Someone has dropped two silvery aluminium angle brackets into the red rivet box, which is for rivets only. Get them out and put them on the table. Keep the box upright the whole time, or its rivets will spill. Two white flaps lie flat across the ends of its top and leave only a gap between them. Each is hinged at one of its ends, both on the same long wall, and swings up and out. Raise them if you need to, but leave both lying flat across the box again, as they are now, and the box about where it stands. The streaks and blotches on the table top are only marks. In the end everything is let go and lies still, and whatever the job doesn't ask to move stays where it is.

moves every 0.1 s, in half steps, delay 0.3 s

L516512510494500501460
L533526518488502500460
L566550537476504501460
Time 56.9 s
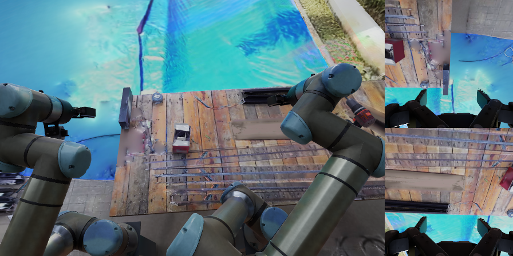C558 R579654377498587550400502493087 L397656366498587549400502493087

L585566546470504500460
L601578556464504501460
L601578556464504501460
L603578556462506501471
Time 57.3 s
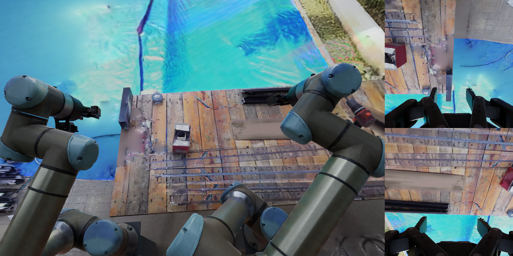C558 R579654377498587550400502493087 L405662370498592540400501495050

L603578556464504499487
L601578556464504499500
L601578556464504501500
L603578556462506501500
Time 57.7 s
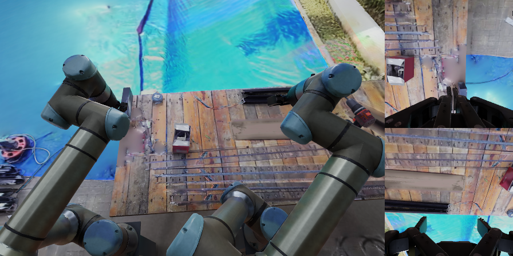C558 R579654377498587550400502493087 L423677380498599517400499498002

L603580556462504501500
L603580556462504501500
L601580556464504501500
L601578556464506499500
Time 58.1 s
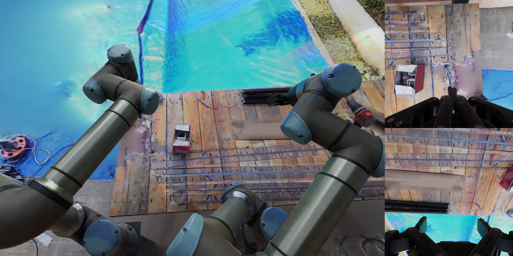C558 R579654377498587550400502493087 L442691391498600493400498501001

L601578554464506499500
L603578554462506501500
L603580556462504501500
L601578556464504501500
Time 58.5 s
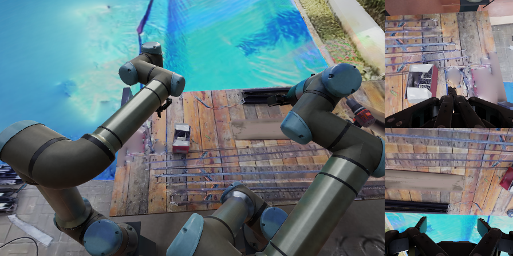C558 R579654377498587550400502493087 L460705401497595470400499504001

L599578555464504501500
L579562541472504500500
L559548532478504501500
L528522514490502499500
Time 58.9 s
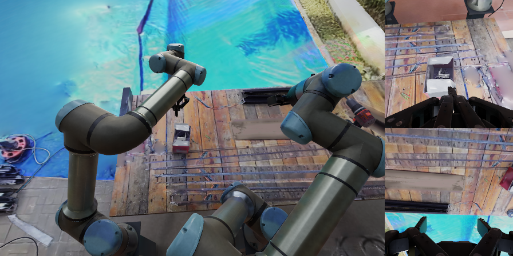C558 R579654377498587550400502493087 L479719411495586448400499507001

L515512506
hold
hold
hold
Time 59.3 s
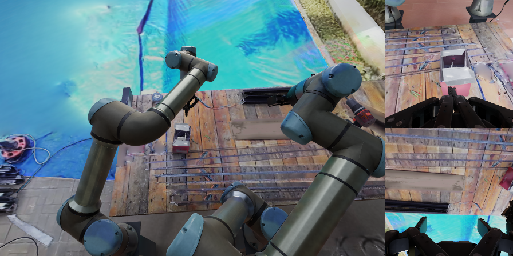C558 R579654377498587550400502493087 L488727417494579438400500509001

L500516500
L500534500
L499560494
L498576488
L496564474
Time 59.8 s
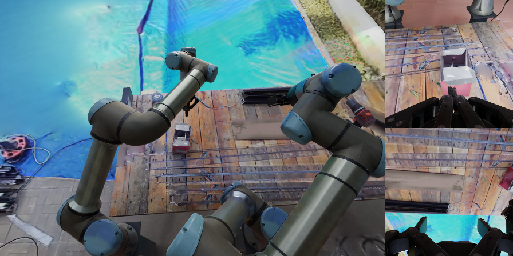C558 R579654377498587550400502493087 L489729417494579439400500509001

L496540468
L496502472
L499482480
L496456488
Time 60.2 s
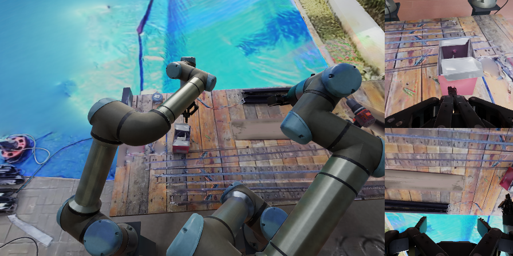C558 R579654377498587550400502493087 L488740414494579438400500509001

L491446491
L475440497
L462442499
L446452502
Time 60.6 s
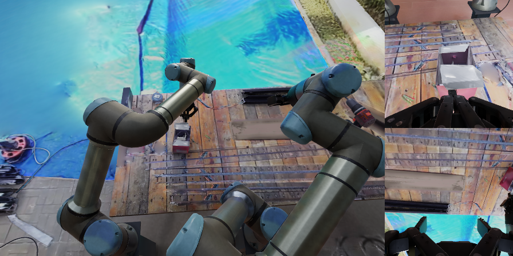C558 R579654377498587550400502493087 L487736410494579438400500509001

L438464505
L434486505
L436500503
L477512483
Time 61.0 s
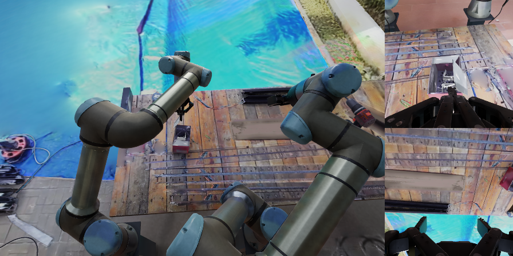C558 R579654377498587550400502493087 L480727410494579438400500509001

L515518466
L556528442
L567532432
L552542426
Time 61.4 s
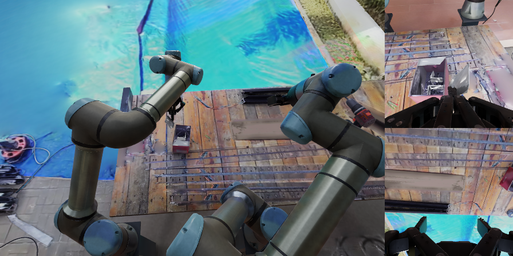C558 R579654377498587550400502493087 L472727409494579438400500509001

L530550429
L510552440
L507548449
L501540462
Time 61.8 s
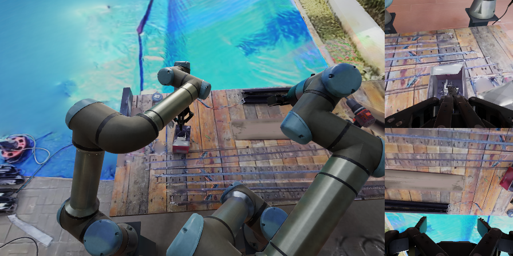C558 R579654377498587550400502493087 L482735395494579438400500509001

L499534468
L499506482
L500486488
L499458494
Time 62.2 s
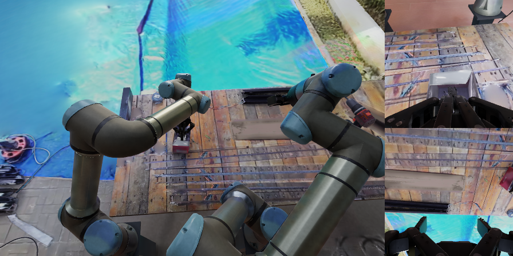C558 R579654377498587550400502493087 L482743387494579438400500509001

L497444496
L484436498
L469440498
L450454501
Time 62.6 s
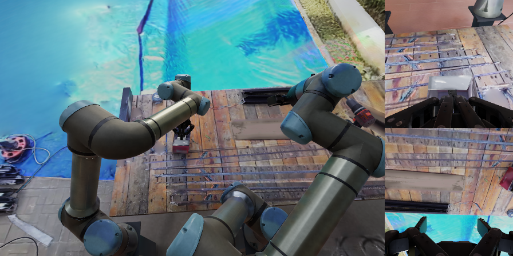C558 R579654377498587550400502493087 L482739385494579438400500509001

L440464502
L436480503
L440490502
L479494507502496502500
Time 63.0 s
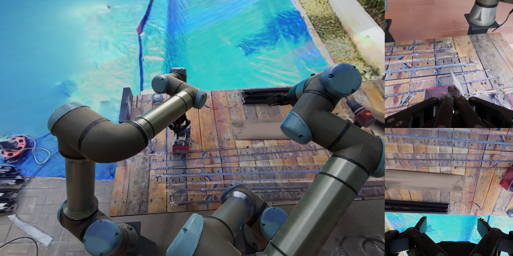C558 R579654377498587550400502493087 L476729385494579438400500509001

L516490510505492503500
L538492515514466512516
L534498515521444517516
L522502515528422524515
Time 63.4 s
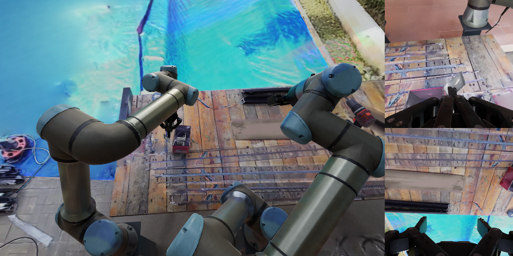C558 R579654377498587550400502493087 L469726386495579439400499507001

L514504516530416526500
L510504517532412528500
L510506517534414527500
L510504517534414527500
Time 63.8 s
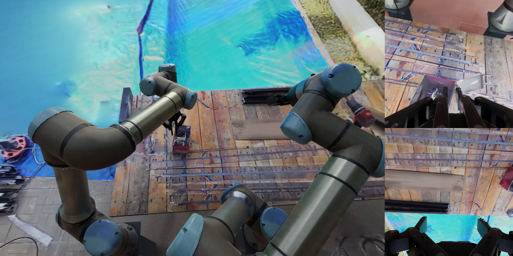C558 R579654377498587550400502493087 L474727388505587451405489471016

L508506517532414526500
L508504517532414526500
L508506517532414526500
L508504513525432521500
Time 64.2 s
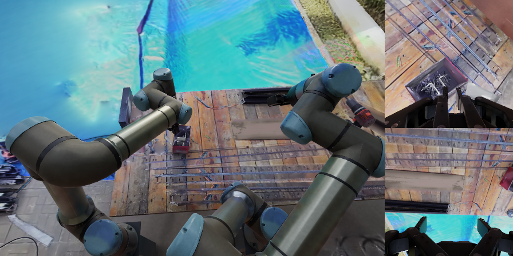C558 R579654377498587550400502493087 L476728391510596476438487423016

L505502509518450516500
L501500504509478507500
L500500502505492503500
hold
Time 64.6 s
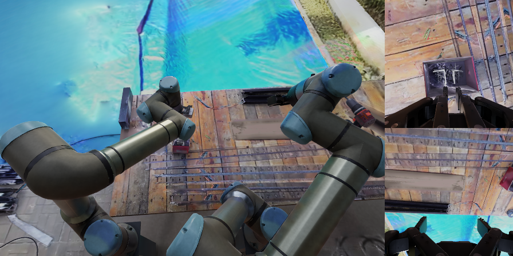C558 R579654377498587550400502493087 L477729394502600497484497401016

hold
hold
L508518499508498499500
L514536498518494499500
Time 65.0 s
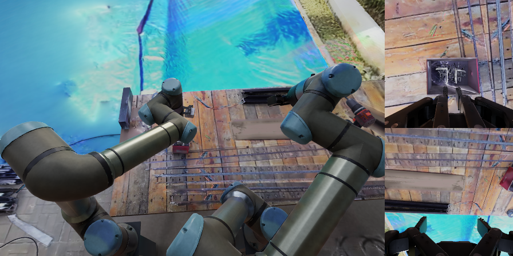C558 R579654377498587550400502493087 L477729394500600500490500400016

L520566497528492498500
L522578501532492497500
L514570502520496499500
L507552503508498501500
L501524504
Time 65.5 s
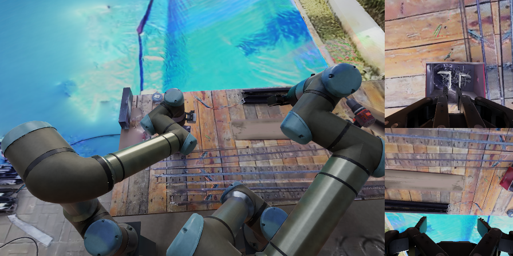C558 R579654377498587550400502493087 L480736394501599512494512401016

L500512502
hold
hold
L498508500
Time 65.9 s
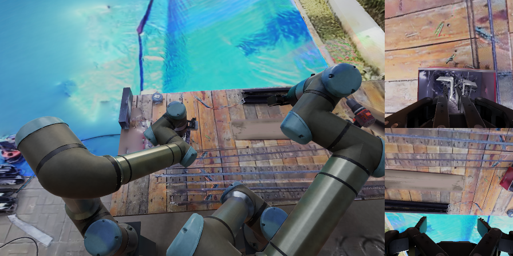C558 R579654377498587550400502493087 L481745395501598519495519402016

L498516502500502500500
L499528504500504500500
L499536506
L499534504
L498528502
L500516498500502500484
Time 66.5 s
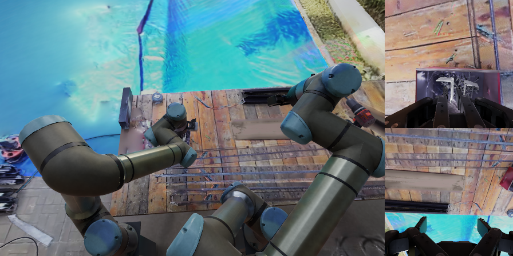C558 R579654377498587550400502493087 L481749396501598519493519402016

L499510494500502500484
L499502494500502500485
L501500496
L501492496
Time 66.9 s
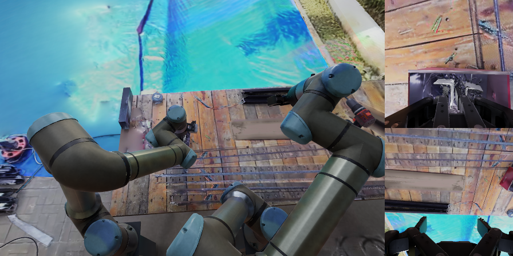C558 R579654377498587550400502493087 L481752396501598519493519402009

L501482494
L501452490
L502428486
L504400485488500500498
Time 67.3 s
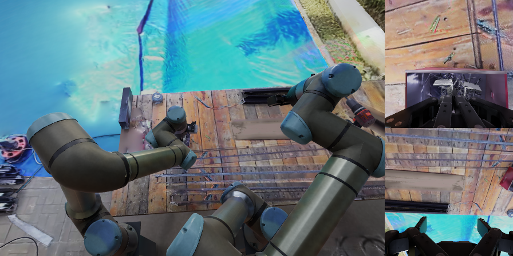C558 R579654377498587550400502493087 L481751395501598519492519402003

L508390487476500501498
L509406493470500500498
L509430493472500502498
L504466497484500500498
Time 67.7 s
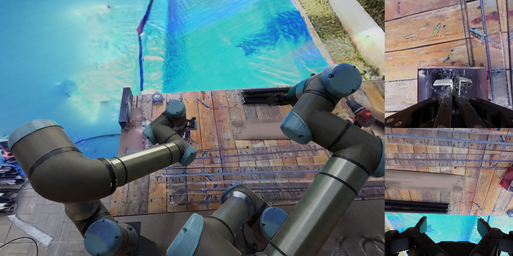C558 R579654377498587550400502493087 L481736393500599512492512401003

L502486500494500501498
hold
hold
hold
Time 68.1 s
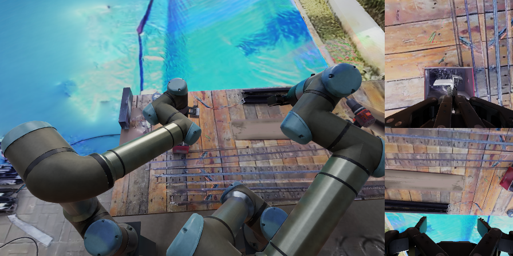C558 R579654377498587550400502493087 L482727392500600500492500400003

hold
L522500501
L543500504
L587502512
L611506517
L618532518
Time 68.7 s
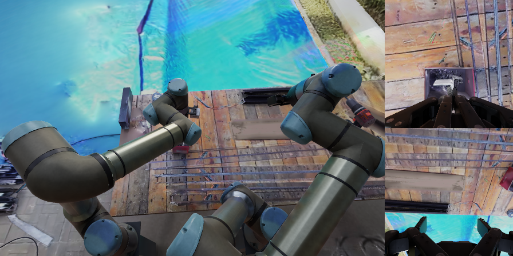C558 R579654377498587550400502493087 L484727392500600500492500400003

L603558514
L566592509
L541610506
L510610503
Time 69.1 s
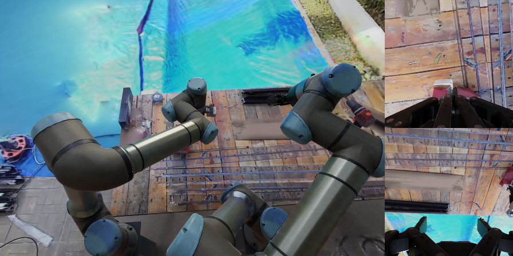C558 R579654377498587550400502493087 L505732395500600500492500400003

L504600499
L500568498
L500548498
L500524500
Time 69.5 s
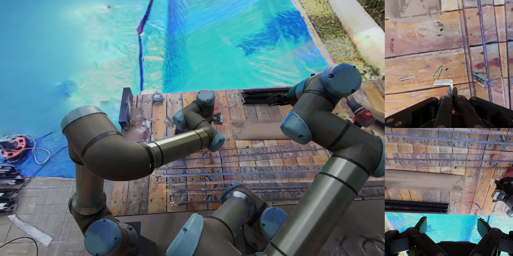C558 R579654377498587550400502493087 L510748396500600500492500400003

L500516500
L500506500500500500515
L500502500500500500515
L500502500500500500514
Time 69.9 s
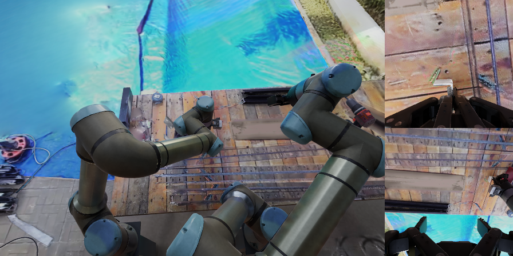C558 R579654377498587550400502493087 L510757396500600500492500400003

hold
hold
hold
L500486500
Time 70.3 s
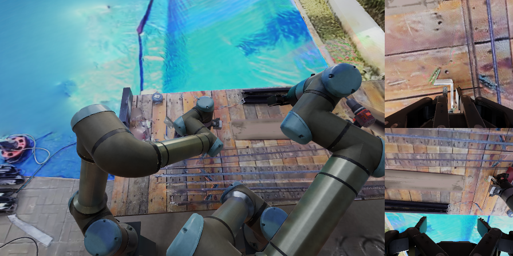C558 R579654377498587550400502493087 L510757396500600500492500400017

L500474500
L490430499
L484398498
L459374496498500500500
L443380494
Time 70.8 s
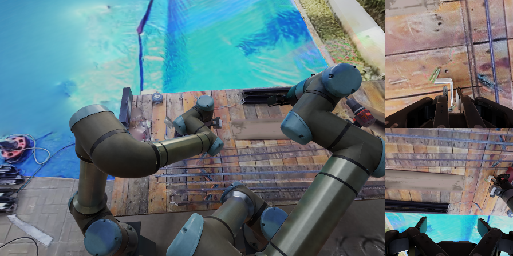C558 R579654377498587550400502493087 L510754396500600500492500400017

L403416487492500499500
L378454483490500499500
L376502479488500500500
L394522481490502501500
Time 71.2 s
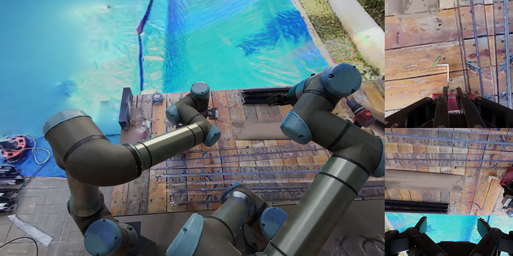C558 R579654377498587550400502493087 L502734395499600499492498400017

L437554485494502501500
L470572490
L495566493
L497548494
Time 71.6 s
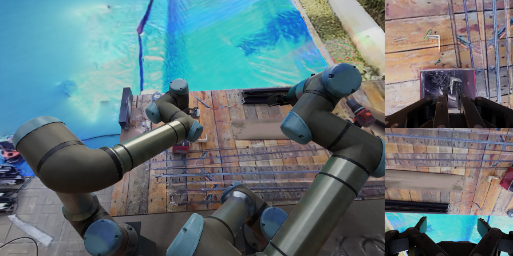C558 R579654377498587550400502493087 L481734392499600492492492401017

L499520496
L500510498
hold
hold
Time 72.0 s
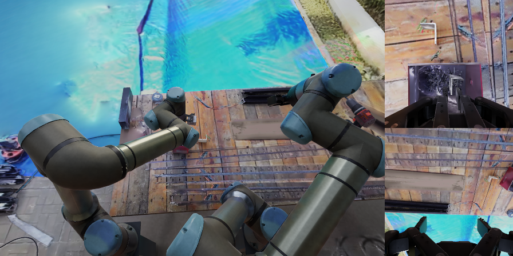C558 R579654377498587550400502493087 L479744391499600492492491401017

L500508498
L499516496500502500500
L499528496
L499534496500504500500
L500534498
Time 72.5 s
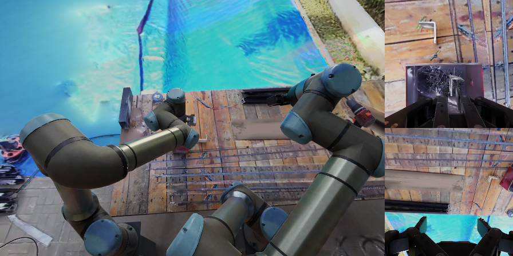C558 R579654377498587550400502493087 L479745390499600491492491401017

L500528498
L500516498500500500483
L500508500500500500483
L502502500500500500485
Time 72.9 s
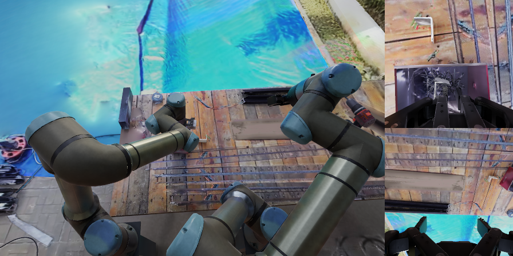C558 R579654377498587550400502493087 L479751390499600491490491401017

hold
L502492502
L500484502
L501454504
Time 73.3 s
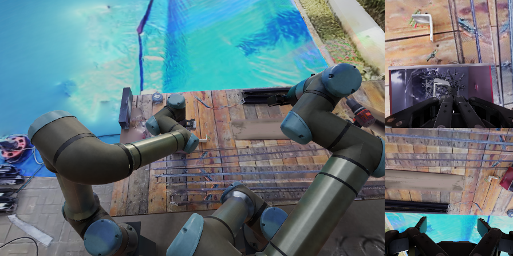C558 R579654377498587550400502493087 L479752390499600491490491401001

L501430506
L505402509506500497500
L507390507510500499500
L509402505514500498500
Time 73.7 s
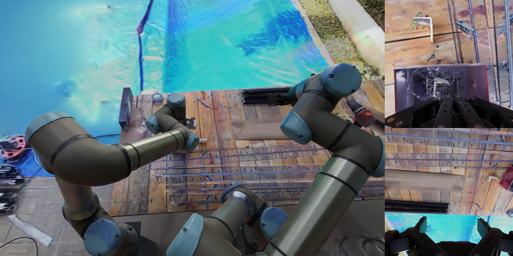C558 R579654377498587550400502493087 L479746390498600491490491401001

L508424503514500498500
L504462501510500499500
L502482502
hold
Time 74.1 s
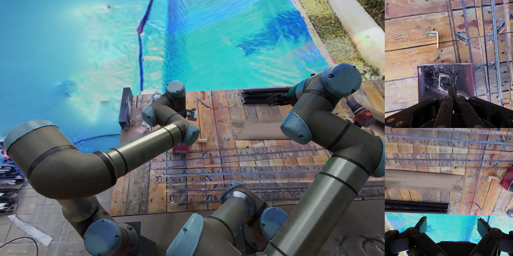C558 R579654377498587550400502493087 L480729391500600498490498401001

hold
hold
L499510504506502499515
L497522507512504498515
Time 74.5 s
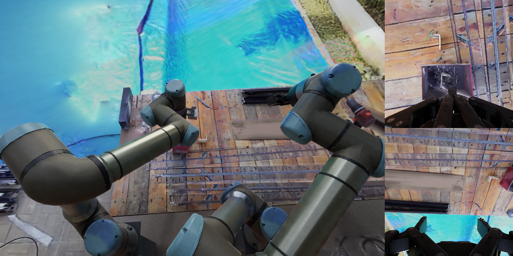C558 R579654377498587550400502493087 L481727391500600500490500401001

L496548513526508496513
L495564519536510495500
L495570521532508496500
L497566519522506497500
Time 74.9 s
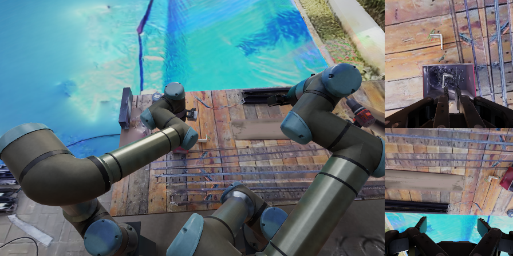C558 R579654377498587550400502493087 L480730392501600505488505401015

L500550512510502501500
L499534506
L500514502
L498508500
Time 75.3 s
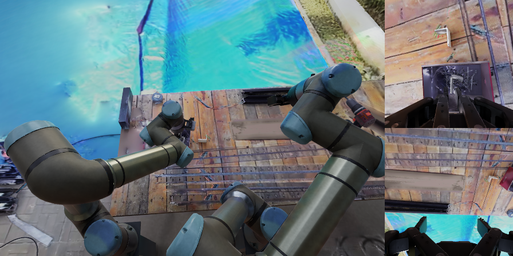C558 R579654377498587550400502493087 L480741396504597523484523404015

hold
hold
L498508502
L498514502
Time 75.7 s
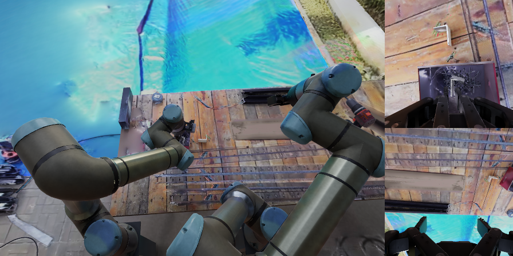C558 R579654377498587550400502493087 L480744396503597524484524404015

L499524504
L501532506
L501534508
L501530506
L499518504
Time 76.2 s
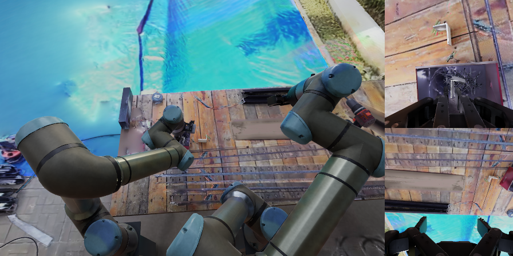C558 R579654377498587550400502493087 L480747397503597524484524404015

L498510502
L498504500500500500486
L500502500500500498486
L500502500500500500487
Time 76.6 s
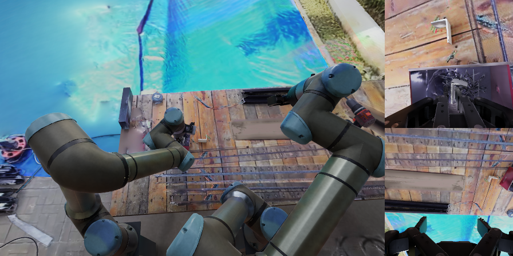C558 R579654377498587550400502493087 L480752398503597524484524404015

hold
hold
hold
hold
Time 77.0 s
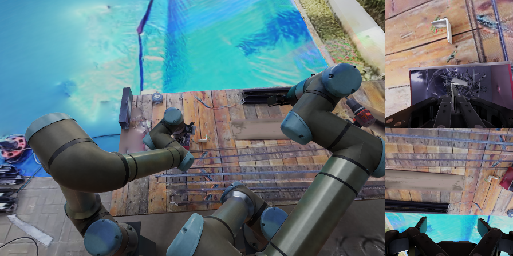C558 R579654377498587550400502493087 L480752398504597524484524404004

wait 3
L500498498
L498496498
L497480494
L499464492
L500434486498500498497
L502418484494500499498
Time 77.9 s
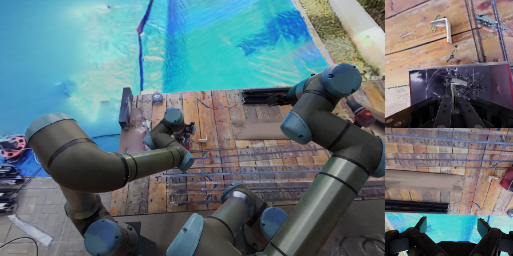C558 R579654377498587550400502493087 L480752398503597524484524404004

L504404483480500501498
L506406487466500505498
L507424493464500505498
L508444497470500504498
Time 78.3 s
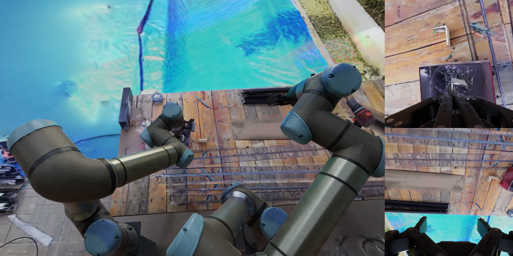C558 R579654377498587550400502493087 L479740395503598521484521403002

L502476500484500502498
L502490502
hold
hold
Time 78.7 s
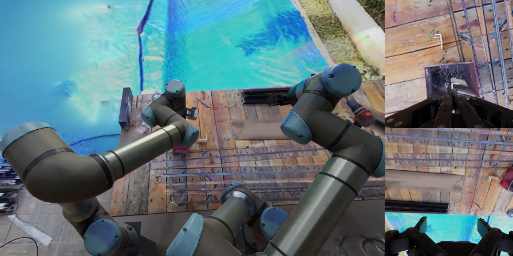C558 R579654377498587550400502493087 L481727394500600500484499401002

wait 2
L519500491
L540500484
L583502470
L610502462
L615528459
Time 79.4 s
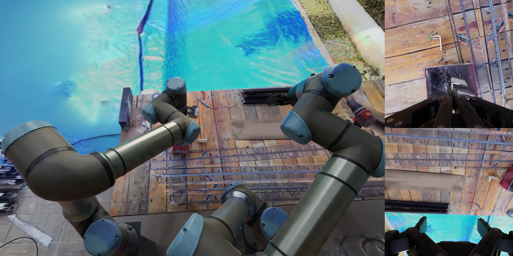C558 R579654377498587550400502493087 L482727393500600499484499401002

L604552463
L567588476
L540608484
L511610494
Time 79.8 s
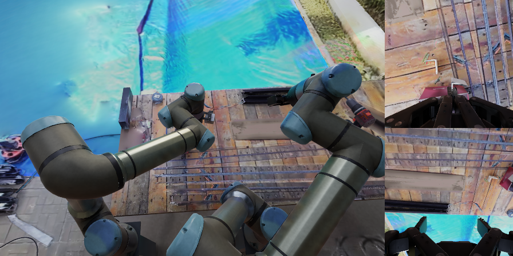C558 R579654377498587550400502493087 L503731386500600500484499401002

L506600497
L502568498
L502548498
L502522500
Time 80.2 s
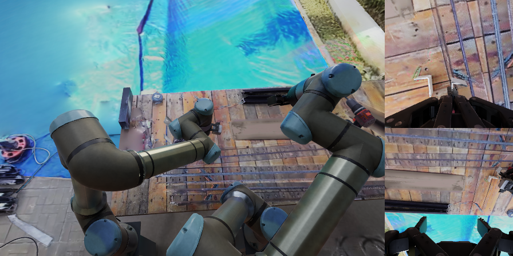C558 R579654377498587550400502493087 L508750384500600500484500401002

L500514500
L500504500500500500522
L500500500500500500522
L500500500500500500522
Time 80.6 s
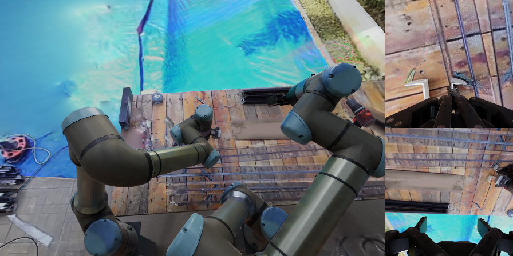C558 R579654377498587550400502493087 L508757384500600499484499401002

L500500500500500500508
hold
hold
L500486500
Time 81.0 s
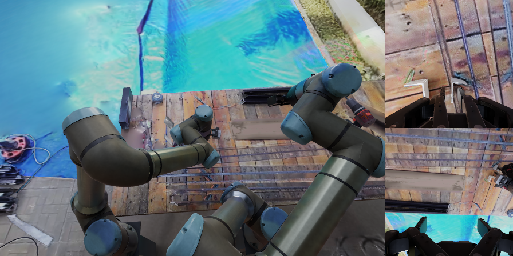C558 R579654377498587550400502493087 L508757384500600499484499401024

L500472500
L489430506508496499500
L477398511514494498500
L452370519522490497540
L437366523524490497540
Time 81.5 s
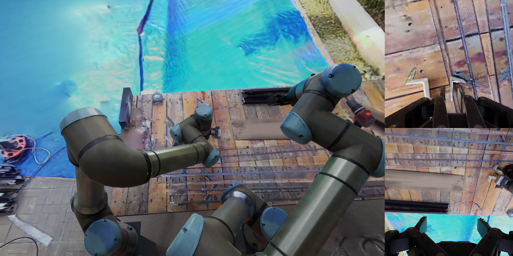C558 R579654377498587550400502493087 L508754384499600500484500401024

L401382530518492497540
L381400533510496499540
L361424532502498500536
L359432530500500500524
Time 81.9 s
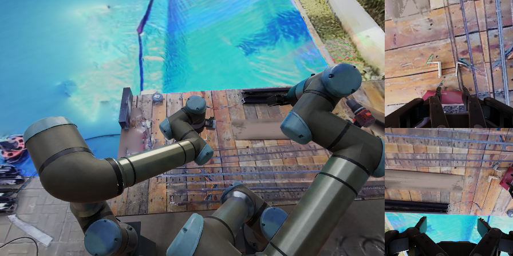C558 R579654377498587550400502493087 L499732387501599512489512401045

L356462524500500500511
L357484520
L388524510
L420548507
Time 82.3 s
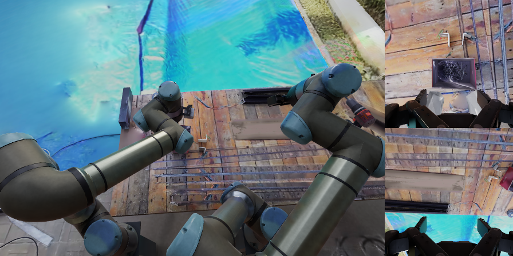C558 R579654377498587550400502493087 L474717393501599515491515402088

L462556501
L478548501
L496526501
L496512501
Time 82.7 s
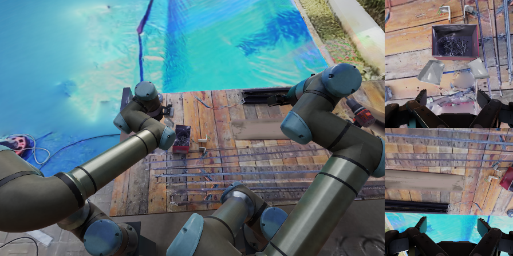C558 R579654377498587550400502493087 L455722395501599515491515402088

hold
hold
hold
L512498498
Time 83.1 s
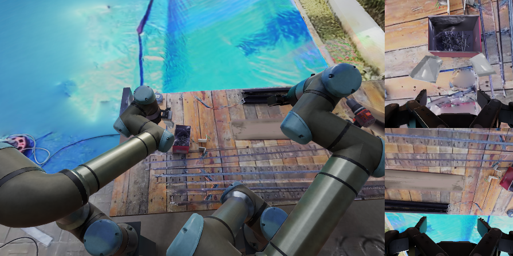C558 R579654377498587550400502493087 L453726395501599515491515402088

L524498499
L550492497
L564488495
L578484493
L578486493
L578498493
L576508493
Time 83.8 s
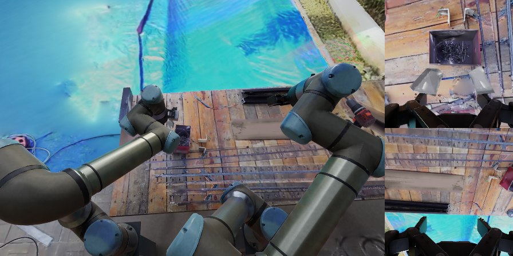C558 R579654377498587550400502493087 L462725395501599515491515402088

L572528494
L568536494
L554548496
L542550496
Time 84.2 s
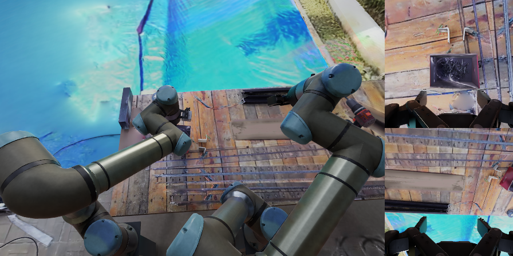C558 R579654377498587550400502493087 L476725393501599515491515402088

L526548498
L518542497
L508530499
L504524499
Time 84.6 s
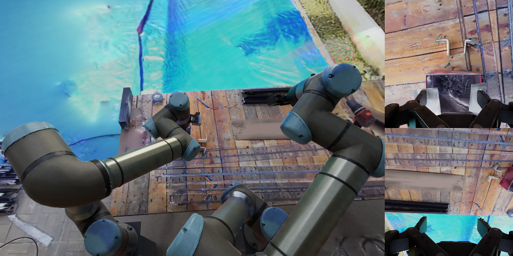C558 R579654377498587550400502493087 L486733393501599515491515402088

L500514500
L500510500
L500506498
L500504498
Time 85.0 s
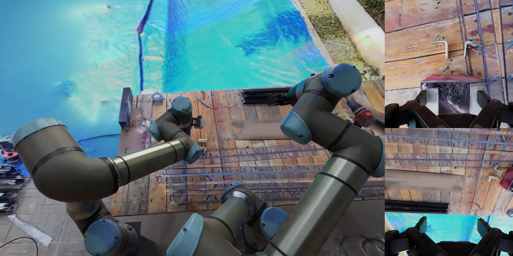C558 R579654377498587550400502493087 L488738392501599515491515402088

hold
hold
hold
L498486500
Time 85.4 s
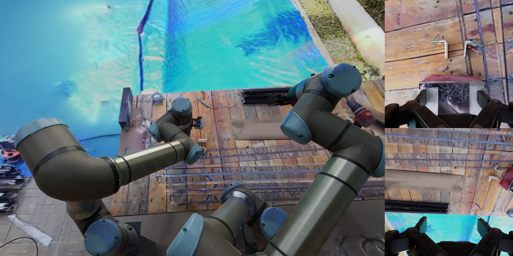C558 R579654377498587550400502493087 L488739392501599515491515402088

L494470501
L478430503
L462404505
L458406506
L466428505
L480464503
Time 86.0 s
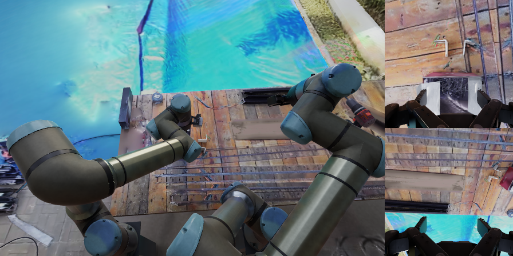C558 R579654377498587550400502493087 L484729392501599515491515402088

L492482501
hold
hold
hold
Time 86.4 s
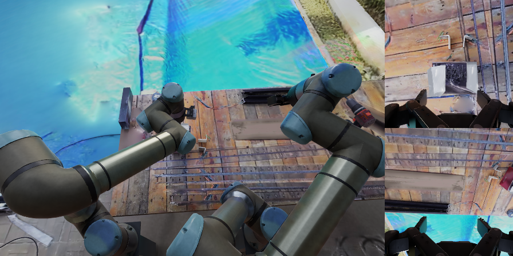C558 R579654377498587550400502493087 L480721393501599515491515402088

hold
hold
hold
hold
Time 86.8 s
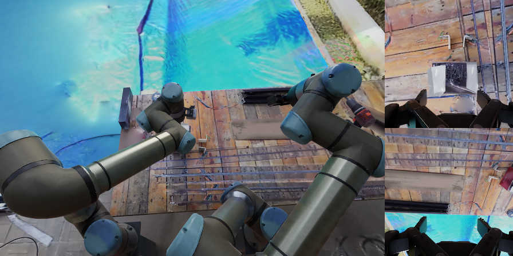C558 R579654377498587550400502493087 L480720393501599515491515402088

hold
hold
hold
hold
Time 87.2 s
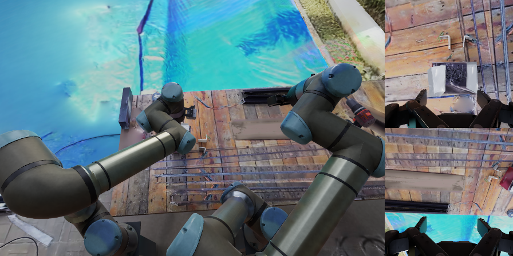C558 R579654377498587550400502493087 L480720393501599515491515402088

hold
hold
hold
hold
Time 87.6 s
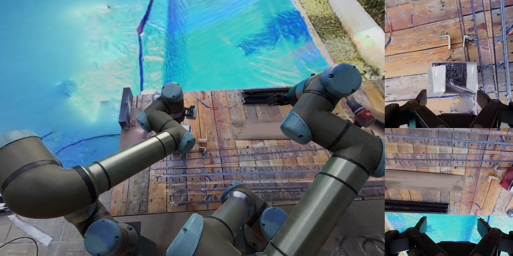C558 R579654377498587550400502493087 L480720393501599515491515402088

done
